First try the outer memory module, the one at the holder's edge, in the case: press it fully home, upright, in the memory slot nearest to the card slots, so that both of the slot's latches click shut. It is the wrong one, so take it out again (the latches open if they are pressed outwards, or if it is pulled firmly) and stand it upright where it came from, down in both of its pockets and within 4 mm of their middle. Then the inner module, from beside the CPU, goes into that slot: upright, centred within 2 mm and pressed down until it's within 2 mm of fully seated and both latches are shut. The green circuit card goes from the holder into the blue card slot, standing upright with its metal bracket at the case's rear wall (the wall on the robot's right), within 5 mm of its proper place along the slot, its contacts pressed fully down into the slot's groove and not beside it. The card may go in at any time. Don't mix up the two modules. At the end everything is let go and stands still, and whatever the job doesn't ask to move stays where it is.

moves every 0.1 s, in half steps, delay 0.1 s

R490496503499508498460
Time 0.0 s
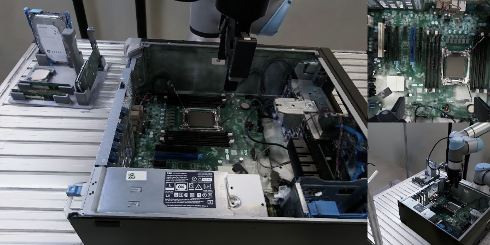C546 R520572350498600501499499600088

R481492505496514495460
R453480516496512495460
R433472522499504498460
R400464533500500500475
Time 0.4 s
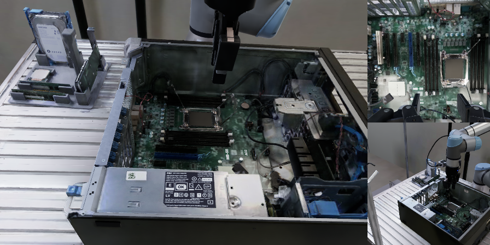C546 R514570352500600500505500600048

R383462538500500500482
R367470543
R364478543
R362486544
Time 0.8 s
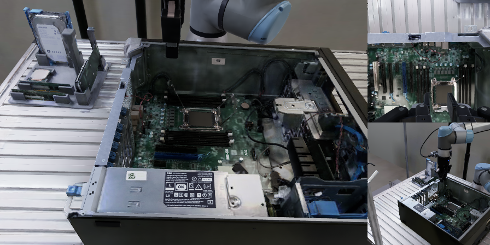C546 R493564359500600500505500600026

R362490544
R361500545
R360506544
R361518543
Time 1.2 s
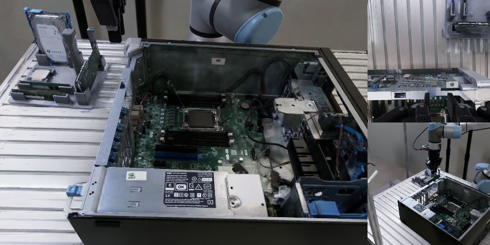C546 R467563367500600500505500600026

R364528543
R370546543
R373558541
R383572538
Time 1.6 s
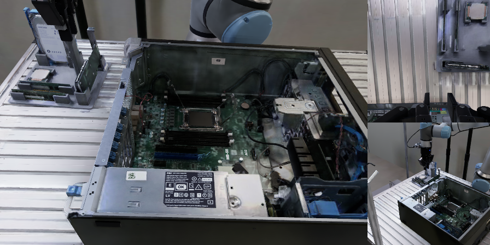C546 R442569375500600500505500600026

R389580535
R408576530
R424568524
R450546515
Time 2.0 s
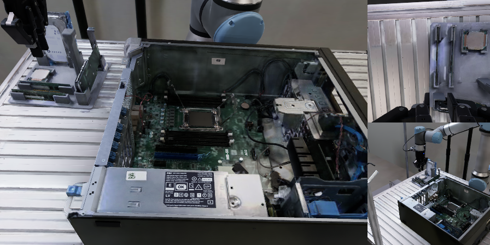C546 R423583382500600500505500600026

R466530510
R485512504
R491504502
hold
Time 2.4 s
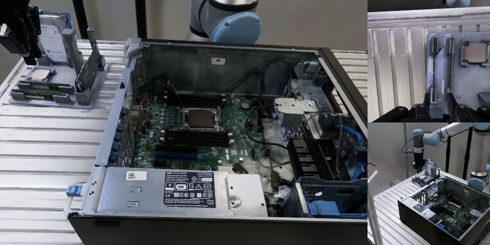C546 R418588383500600500505500600026

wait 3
R497510500500502500500
R494520499500506500500
R489550499
R484570500
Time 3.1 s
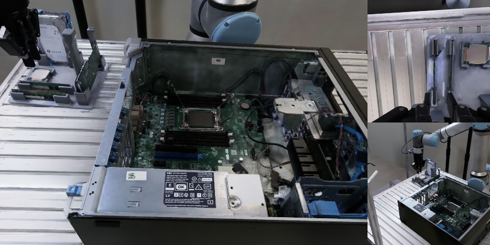C546 R417590383500600500507500600026

R482588500
R479590499
R486580499
R493566501
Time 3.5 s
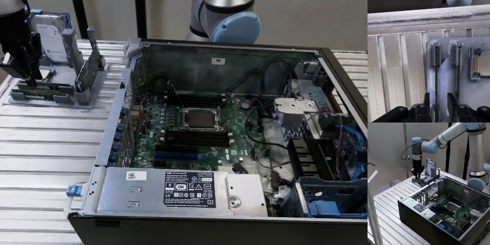C546 R413606383500600500507500600026

R500546500
R501538502
R503520500
R503508500
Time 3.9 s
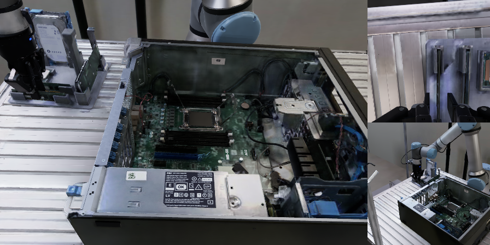C546 R412614383500600500507500600026

hold
hold
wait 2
R500500500500500500474
R500500500500500500474
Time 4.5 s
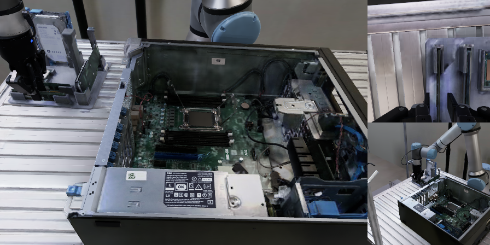C546 R412615383500600500507500600025

R500500500500500500476
R500500500500500500493
hold
hold
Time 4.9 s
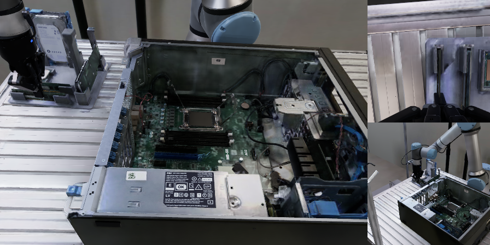C546 R412615383500600500507500600003

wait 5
R500490500
R500478500
R500462500
R499454498
R497430500
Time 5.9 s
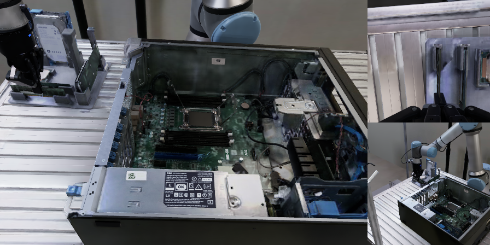C546 R413610383501600500507500600003

R497412500
R502382499
R503366497
R521354491501494502497
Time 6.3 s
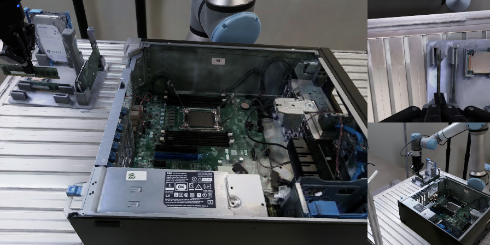C546 R413593383501600500507500600003

R537356485500488500497
R574376473500490500497
R594394463
R621432451
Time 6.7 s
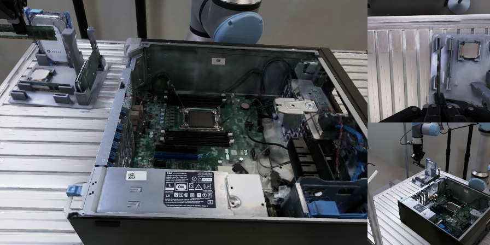C546 R422568380501600500502500600003

R630456449
R640484446
R641492448
R643500446
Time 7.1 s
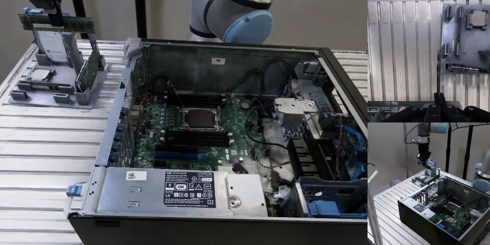C546 R446560370500600500502500600003

R641500448
R641502445
R643500446
R643502446
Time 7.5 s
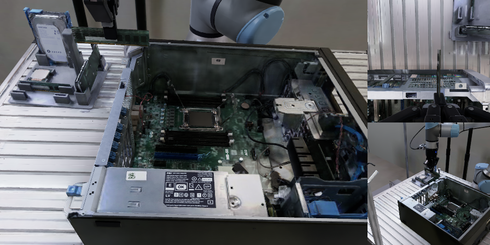C546 R472560360500600500502500600003

R641504448
R634528448
R628548451
R601590462
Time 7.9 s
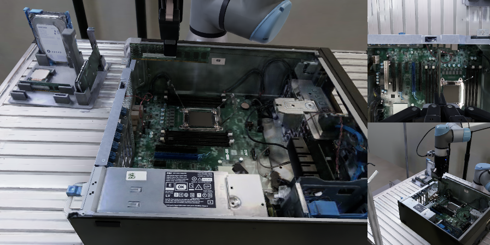C546 R498563351500600500502500600003

R575616471
R538642486
R518646493
R503630500
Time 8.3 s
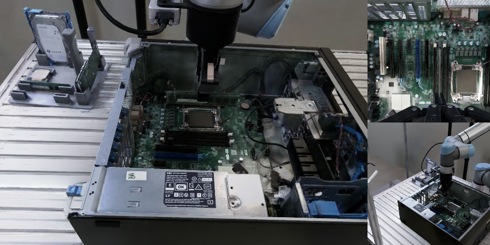C546 R510584346500600500502500600003

R503612500
R501574502
R501552502
R500522500
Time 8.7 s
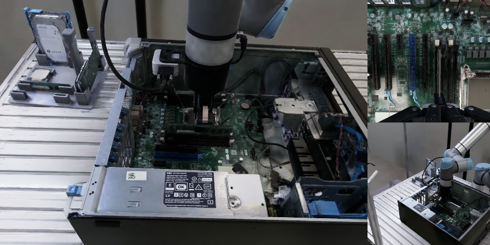C546 R511603346500600500502500600003

R500512500
hold
hold
R500508500
R500514500
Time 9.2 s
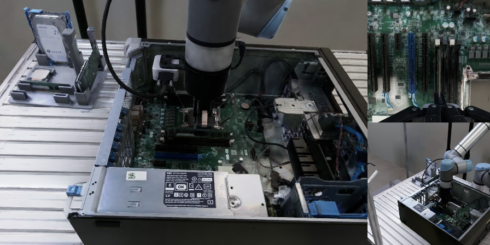C546 R511605346500600500502500600003

R500516500
R500514500
R500510500
R500510500
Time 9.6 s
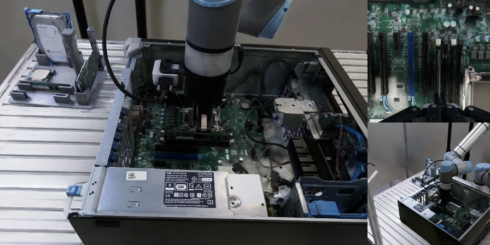C546 R511607346500600500502500600003

R500508500
R500508500
R500506500
R500508500
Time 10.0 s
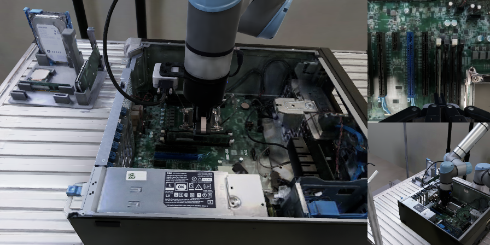C546 R511609346500600500502500600003

R500506500
R500506500
hold
hold
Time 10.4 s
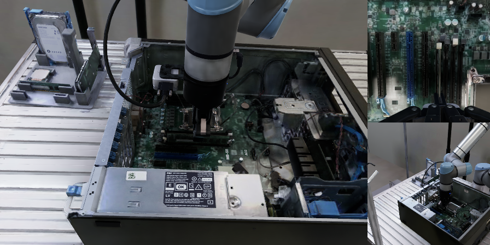C546 R511609346500600500502500600003

hold
hold
R500502500500500500514
hold
hold
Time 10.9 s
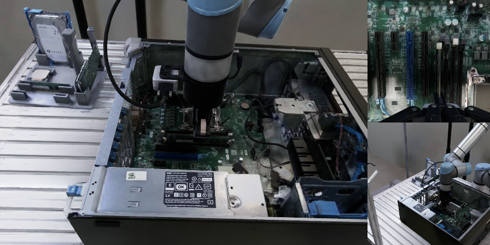C546 R511610346500600500502500600009

R501500502500500500490
R501500502500500500489
R501500502500500500490
hold
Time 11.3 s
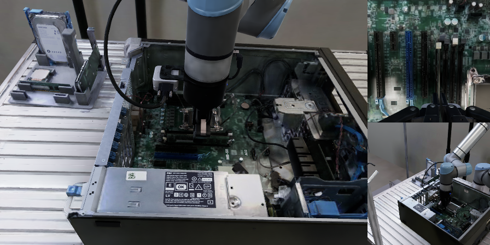C546 R511610346501600500502500600006

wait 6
R489500499
R479500499
R454500501
R436502501
R436502501
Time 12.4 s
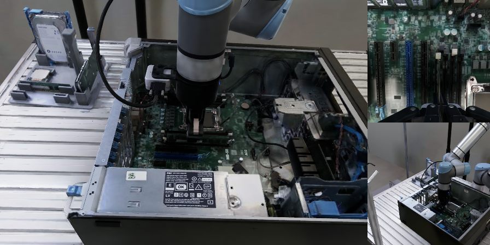C546 R506610346500600500502500600006

R446502501
R466500500
R476500499
R486500499
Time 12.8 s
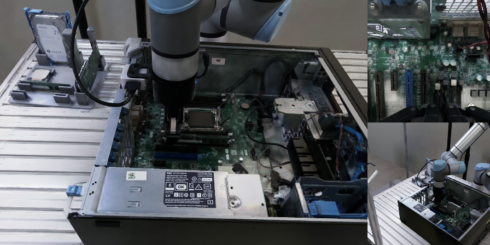C546 R497610346501600500502500600006

R487500500
R492500499
R494500499
hold
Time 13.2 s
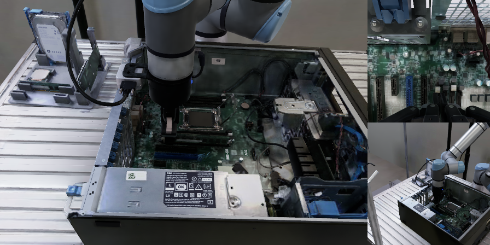C546 R496610346501600500502500600006

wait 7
R511500501
R523500499
R557500500
R580500499
R605500498
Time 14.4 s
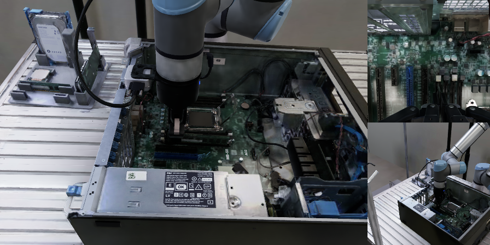C546 R501610346501600500502500600006

R612500498
R600500498
R580500499
R547500500
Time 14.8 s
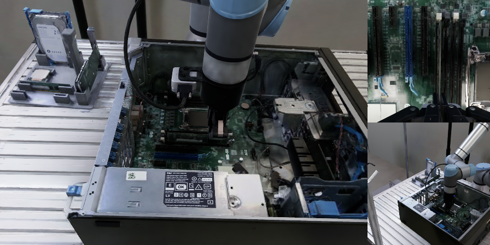C546 R520610346500600500502500600006

R531500500
R516500500
R516500500
R510500499
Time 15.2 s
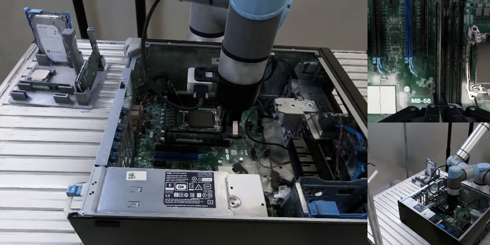C546 R525610345500600500502500600006

R506500501
hold
hold
hold
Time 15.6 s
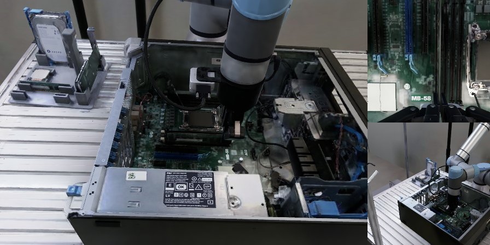C546 R526610345500600500502500600006

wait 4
R487498500
R473498502
R440496500
R420496501
R426494499
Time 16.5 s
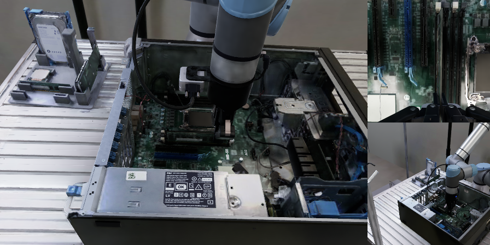C546 R519610346501600500502500600006

R448494499
R475496498
R487498500
R496498498
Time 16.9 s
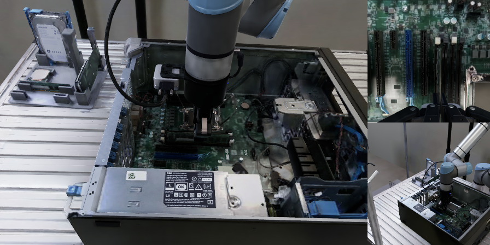C546 R511609346501600500502500600006

hold
hold
hold
R499500498500500500490
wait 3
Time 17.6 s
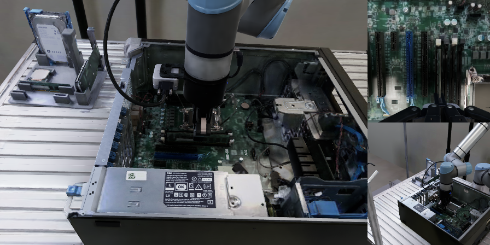C546 R511609346501600500502500600003

R500490500
R500482500
R500470500
R500468500
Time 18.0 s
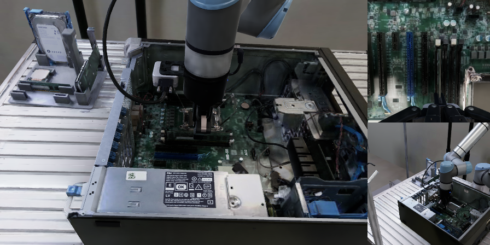C546 R511607346501600500502500600003

R500446500
R500430500
R499394498
R500374500
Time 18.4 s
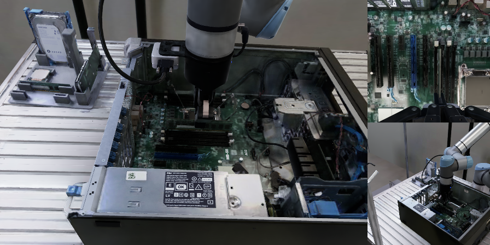C546 R511597346501600500502500600003

R485356504
R473356512
R437376524498504501497
R412398534498510501497
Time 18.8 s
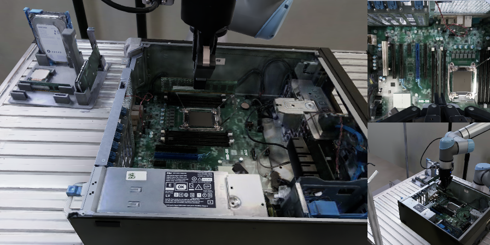C546 R507571347501600500503500600003

R379442546500510500497
R369466552
R360492554
R360494554
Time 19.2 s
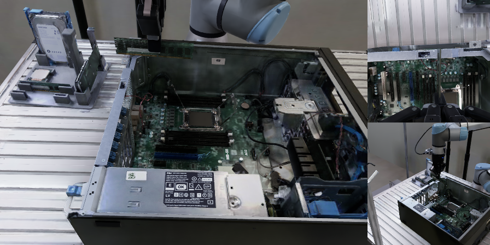C546 R485561355501600500507500600003

R360500554
R360500554
R360500554
R357500554
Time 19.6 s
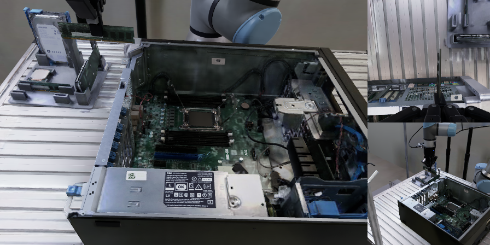C546 R459560365501600500507500600003

R357506554
R359512552
R368536550
R373556548
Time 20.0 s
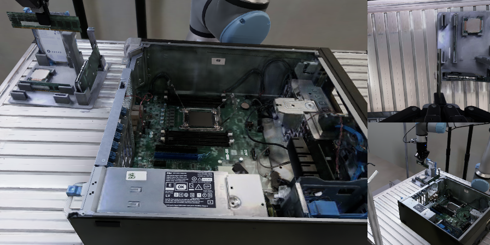C546 R433562375501600500507500600003

R398594540
R418614532
R454638520
R473644512
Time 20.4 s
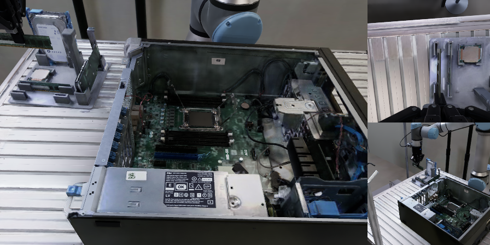C546 R414579382500600500507500600003

R494632505
R498612501
R503576500
R503552500
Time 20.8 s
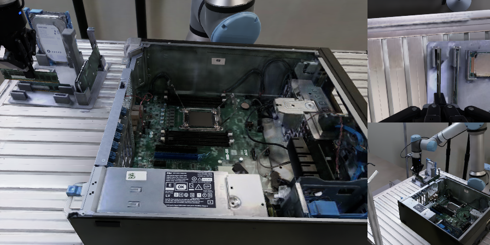C546 R412601383500600500507500600003

R501522502
R501510502
hold
hold
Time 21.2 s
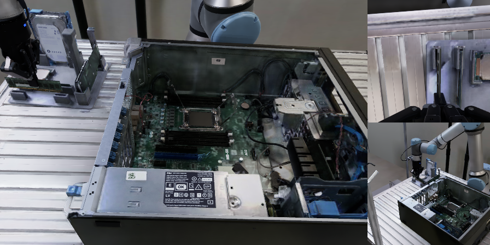C546 R412606383500600500507500600003

hold
R503510500
R504520499
R502522499
R502518499
R502516499
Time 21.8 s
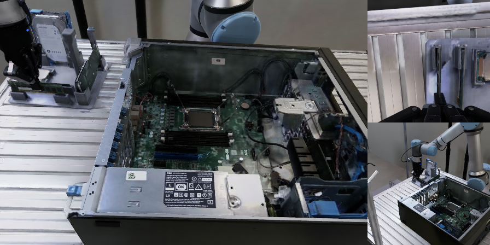C546 R412609383501600500507500600003

R502518499
R500522500
R500524500
R502520499
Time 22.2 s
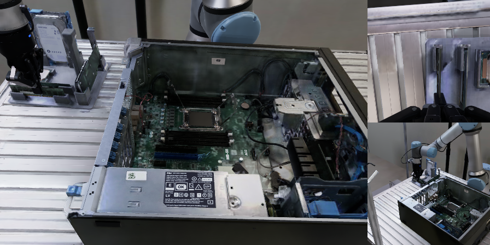C546 R412612383501600500507500600003

R502514499
R500506500
hold
hold
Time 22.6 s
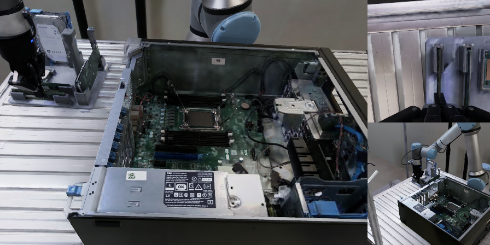C546 R413615383501600500507500600003

hold
R500500500500500500524
R500500500500500500524
R500500500500500500523
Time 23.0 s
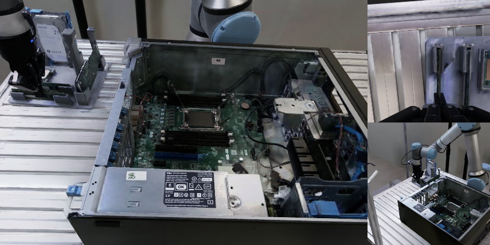C546 R413615383501600500507500600010

R500500500500500500509
hold
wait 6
R500490500
R500478500
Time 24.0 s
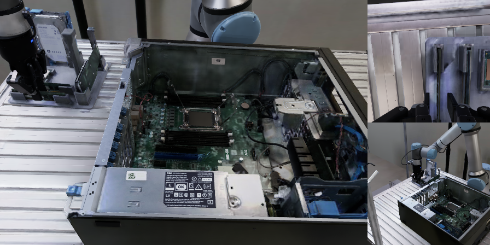C546 R413615383501600500507500600026

R499458506
R500448513
R501464536
R501486554
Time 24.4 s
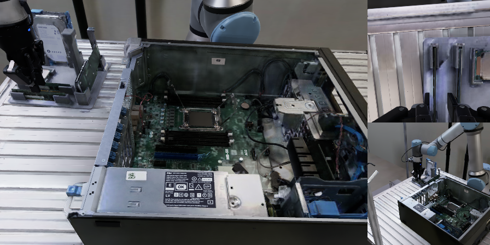C546 R413608385501600500507500600026

R503520547
R500538526
R501544507
R500536503
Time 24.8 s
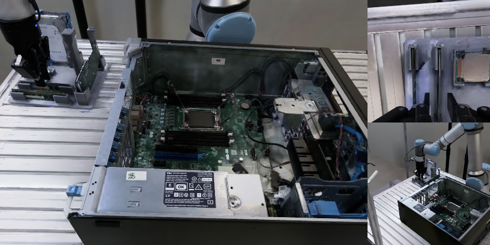C546 R413611392501600500507500600026

R500518500
R500508500
hold
hold
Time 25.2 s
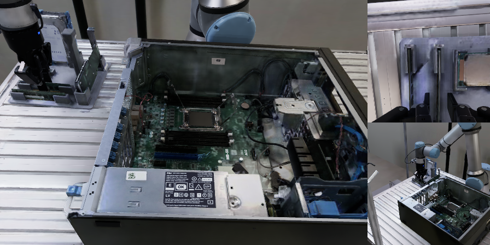C546 R413615392501600500507500600026

R502500499500500500474
R502500499500500500474
R500500500500500500476
R500500500500500500493
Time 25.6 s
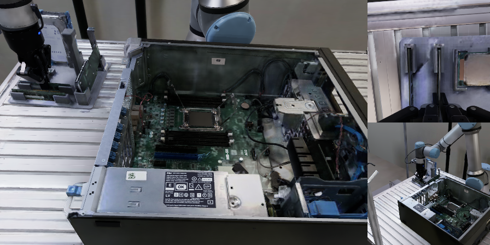C546 R413615392501600500507500600005

hold
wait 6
R500488500
R500476500
R500460500
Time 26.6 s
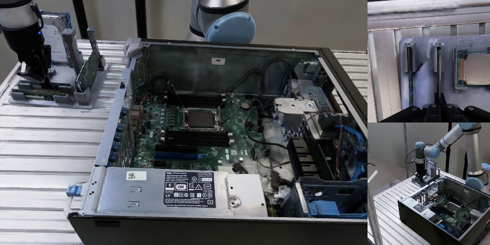C546 R413614392501600500507500600003

R497452500
R497428500
R497410500
R502378499
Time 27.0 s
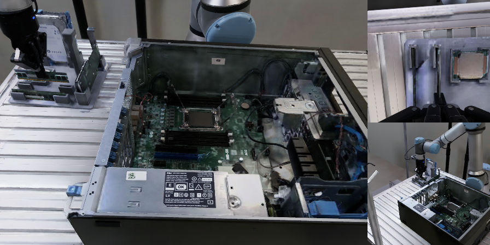C546 R413604392501600500507500600003

R505360496
R524350488500494503497
R540354480500488503497
R574376464500490500497
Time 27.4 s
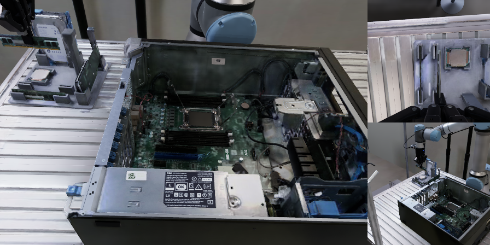C546 R416579391500600500505500600003

R594396453
R619434443
R628456438
R638484435
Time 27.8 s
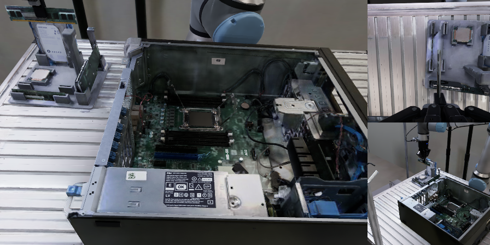C546 R434562382501600500502500600003

R640494433
R641500435
R641500435
R641500435
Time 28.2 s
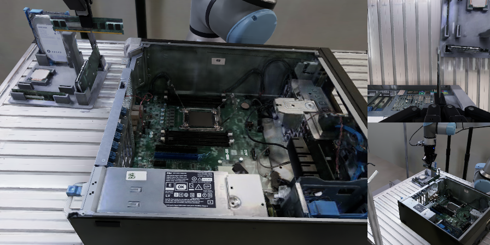C546 R460560370501600500502500600003

R640500433
R638502435
R638504435
R633524438
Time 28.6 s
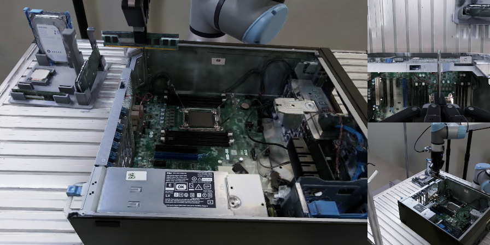C546 R485560358501600500502500600003

R629544439
R601586452
R579614463
R540640482
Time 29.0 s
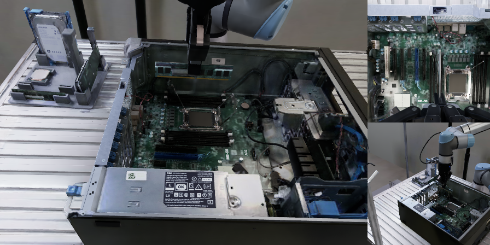C546 R507571347500600500502500600003

R521646491
R504632499
R503614500
R501576502
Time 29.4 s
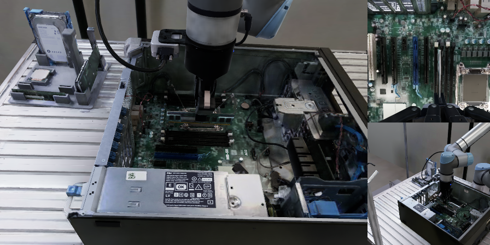C546 R511596346500600500502500600003

R501552502
R500522500
R500510500
hold
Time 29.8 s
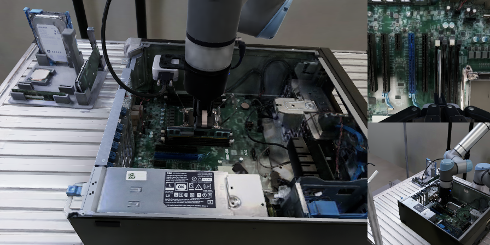C546 R511605346500600500502500600003

hold
R500508500
R500516500
R500518500
R500514500
R500510500
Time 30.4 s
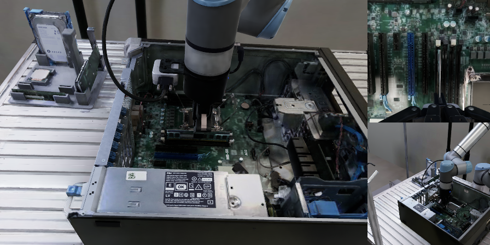C546 R511607346501600500502500600003

R501510502
R501508502
R500508500
R500508500
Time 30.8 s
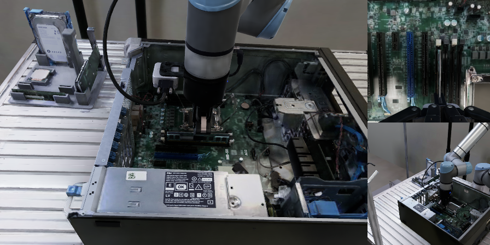C546 R511608346501600500502500600003

R500508500
R500506500
R500506500
hold
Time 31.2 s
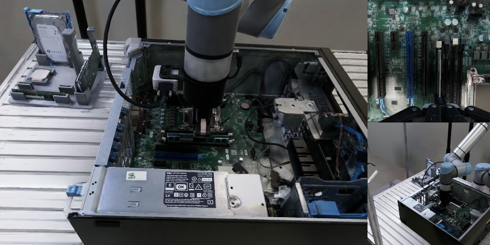C546 R511610346501600500502500600003

hold
hold
hold
R501500502500500500514
R501500502500500500510
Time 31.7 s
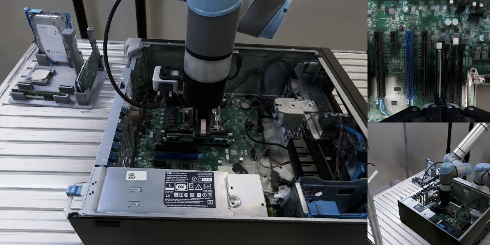C546 R511610346501600500502500600003

R501500502500500500510
hold
hold
hold
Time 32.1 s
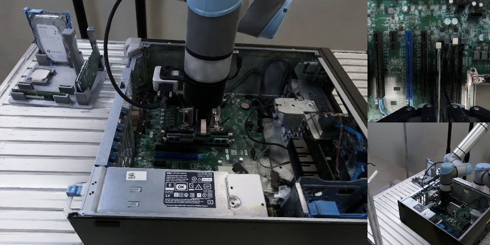C546 R511610346501600500502500600013

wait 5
R500488500
R500478500
R499454498
R499440498
R497408497
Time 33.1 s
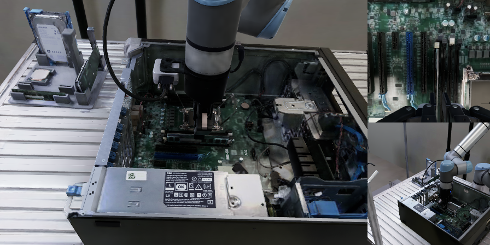C546 R511605346501600500502500600013

R499388498
R487366506498500501514
R477362514498500501514
R448374535503518503512
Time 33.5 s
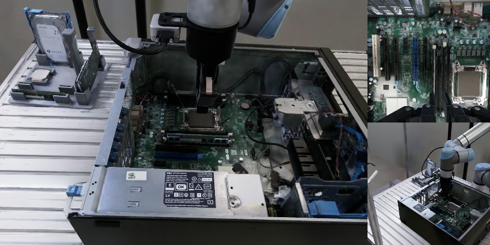C546 R510584347501600500502500600021

R427392550504538505500
R400428570505560506500
R389452576505568506500
R381482586507578505500
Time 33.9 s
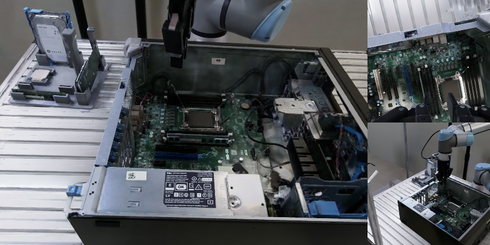C546 R496566357498600503528498596027

R381492586508582506500
R380500587508588506500
R380500587508590506500
R380500587506590508500
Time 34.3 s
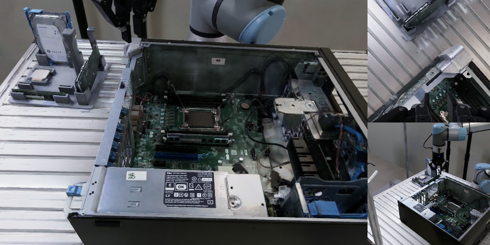C546 R474565372497600509573496568027

R380498587509586508500
R383512584508580506500
R386528582507576505500
R409564565505566506500
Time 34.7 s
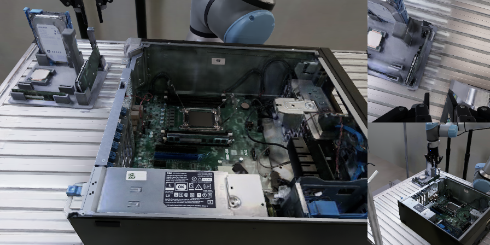C546 R452566388499599515598498520027

R430590553507556505500
R462602529504532502500
R480596517500512500500
R495570504
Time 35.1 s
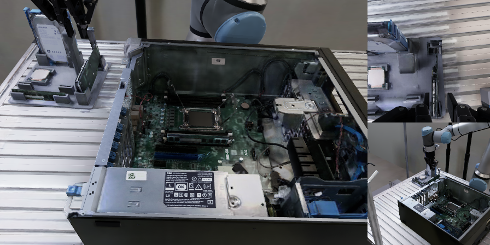C546 R440581397502598518599500489027

R498548501
R500520500
R500510500
hold
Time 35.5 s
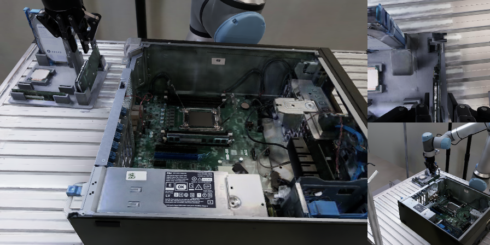C546 R440589397501599517599500489027

hold
R500514500
R500528500
R502550499
R502564499
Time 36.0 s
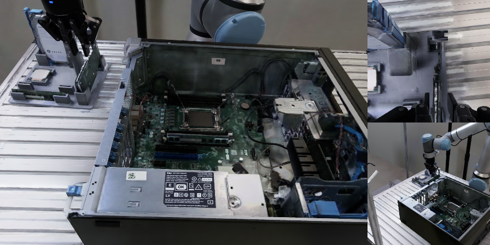C546 R440592397501599517599500489027

R502568499
R500562500
R500542500
R500530500
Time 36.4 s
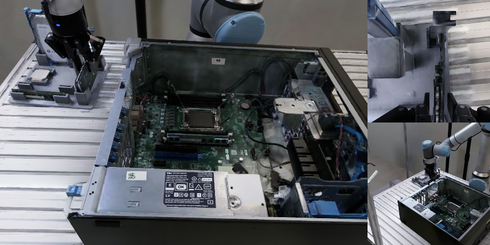C546 R440604397501599517599500489027

R500512500
R500506500
hold
hold
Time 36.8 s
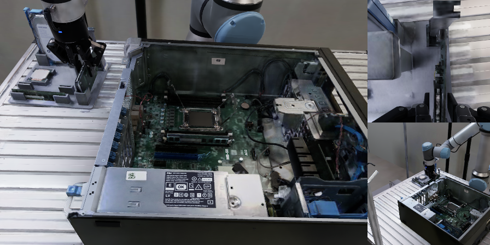C546 R440606397502599517599500489027

R500500500502500499473
R500498500502500499473
R500498500501500502476
R500496500501500502487
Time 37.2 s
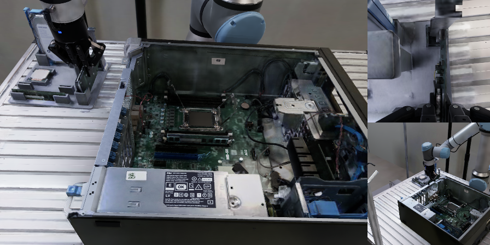C546 R440606397502598518599500489014

R500496500500500500487
R500494500500500500487
R500488500
R500480500
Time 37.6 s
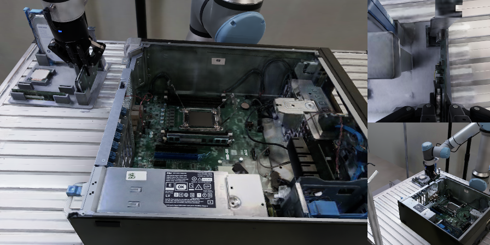C546 R440605397501598517599500489014

R500468500
R497456500
R497450500
R500450500
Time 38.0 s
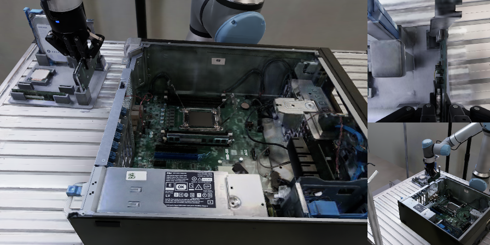C546 R440599397501598517599501489014

R500460500
R500468500
R500484500
R500492500
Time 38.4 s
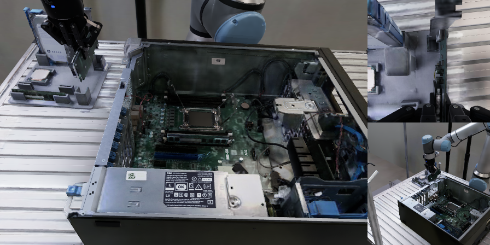C546 R440593397501598517599501489014

hold
hold
R500486500
R499472498
R499436498
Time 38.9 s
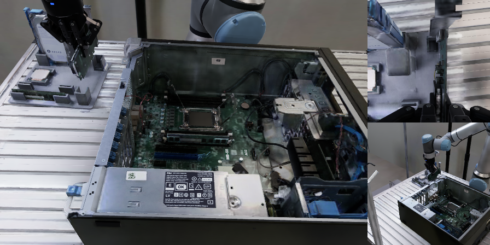C546 R440591397501598518599501489014

R500412500
R508376494
R515360487
R541362461499478498490
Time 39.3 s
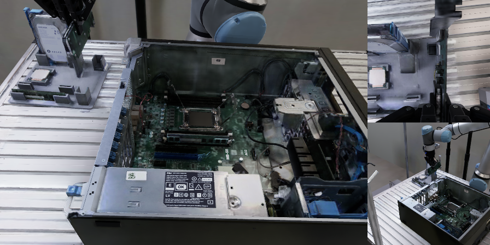C546 R441573396501598518599500489014

R562380440496454495490
R590420415494428492490
R603448404494418492490
R615480394492406491490
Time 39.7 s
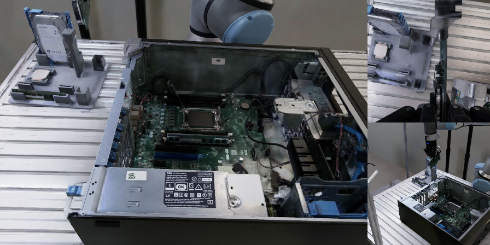C546 R453553385499599515598498521014

R616490393492400491490
R616500393492396491490
R616500393492396491490
R615502391492402491490
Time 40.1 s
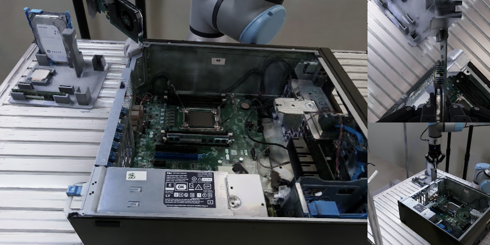C546 R475552365497600509566495575014

R615500391492406491490
R613506395494420492490
R610508398495432494490
R586540418497462497490
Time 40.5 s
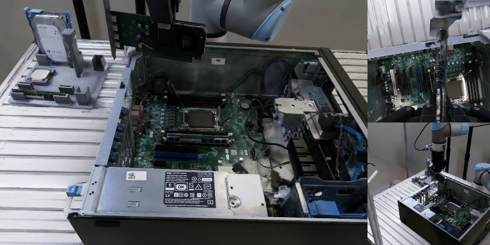C546 R496552345499600503514497599014

R563566438499484498490
R528606469
R511624485
R494630499
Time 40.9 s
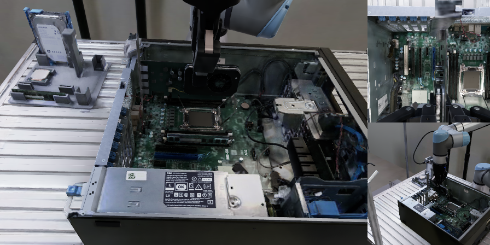C546 R506565335499600502502498600014

R488620502
R483608501
R483602501
R487576500
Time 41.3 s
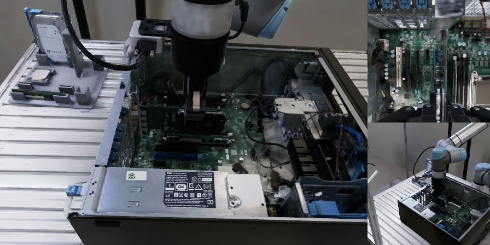C546 R504587335499600502502498600014

R491554502
R496524501
R498512501
hold
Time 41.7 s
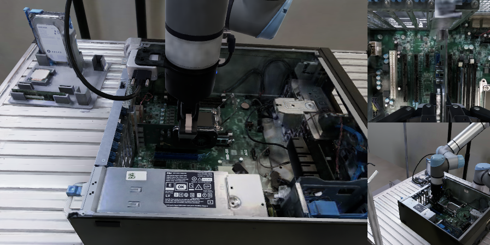C546 R503596335499600502502498600014

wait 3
R493502501
R486504502
R480506501
R480506501
R487510500
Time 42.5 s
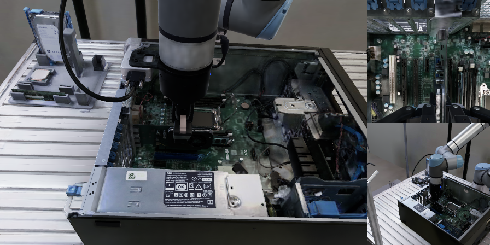C546 R500596335500600502502498600014

R493512501
R500516500
R500516500
R500514500
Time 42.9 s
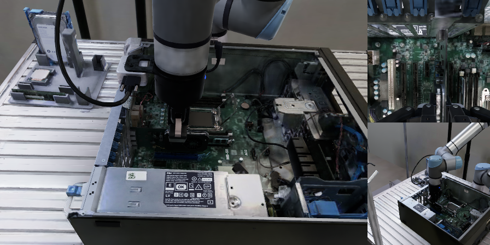C546 R499599335500600502502498600014

R500510500
R500508500
R500508500
R501506502
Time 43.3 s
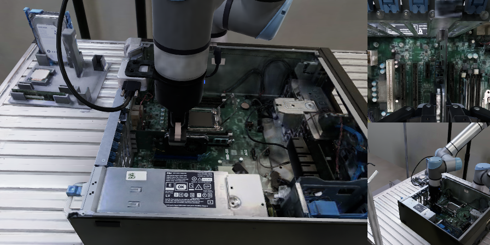C546 R499601335500600502502498600014

R501506502
R501506502
R500506500
R500506500
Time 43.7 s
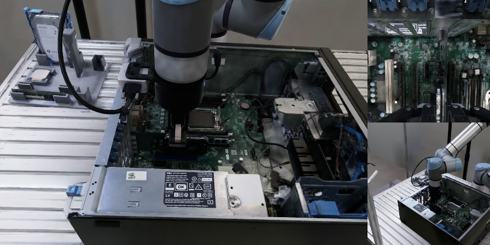C546 R499602335500600502502498600014

R500506500
R500506500
R500506500
R500504500
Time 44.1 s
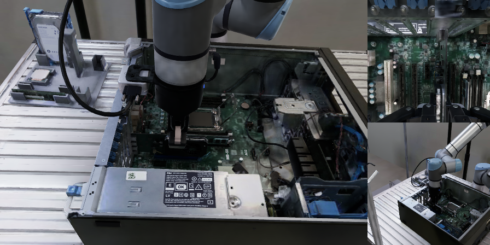C546 R499603335500600502502498600014

hold
hold
hold
R500500500500500500514
R500500500500500500513
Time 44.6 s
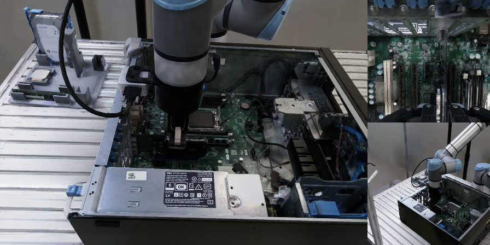C546 R499603335500600502502498600014

R500500500500500500513
R501500502
R501500502
R500500500
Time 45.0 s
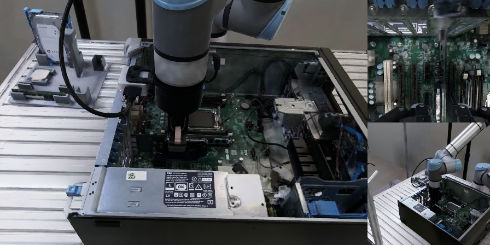C546 R499603335500600502502498600027

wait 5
R500488500
R500476500
R500454500500500500540
R500440500500500500540
R500414500500500500540
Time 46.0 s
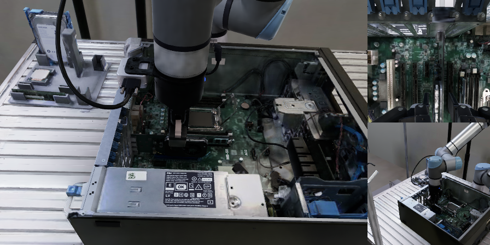C546 R499598335500600502502498600035

R500398500500500500540
R500390500498500501532
R500394500498500501519
R500422500500500500505
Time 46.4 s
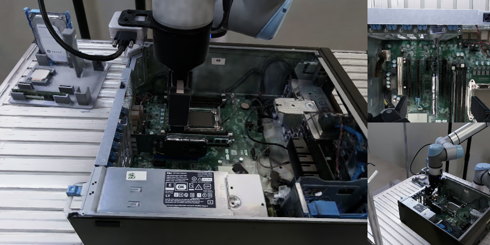C546 R499579335500600502502498600085

R500448500
R501480502
R500490500
hold
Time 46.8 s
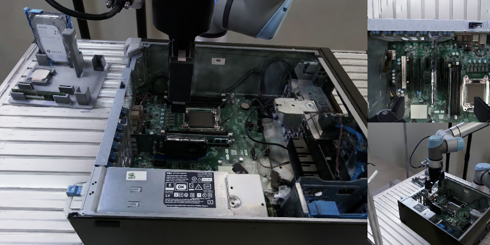C546 R499571335500600502502498600088

hold
hold
hold
hold
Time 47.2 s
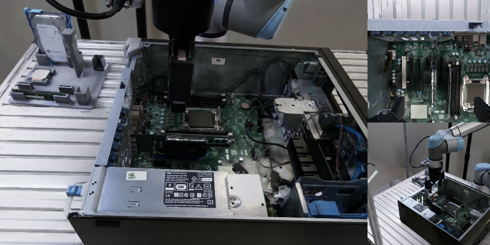C546 R499570335500600502502498600088

hold
hold
hold
hold
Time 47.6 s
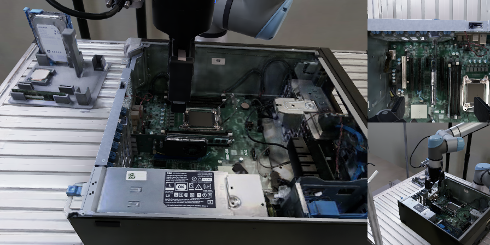C546 R499570335500600502502498600088

hold
hold
hold
hold
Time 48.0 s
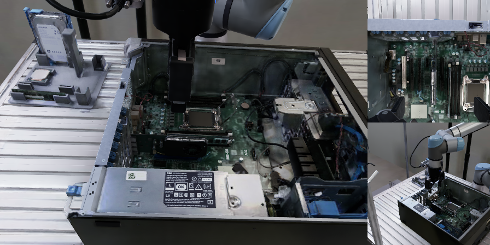C546 R499570335500600502502498600088

done
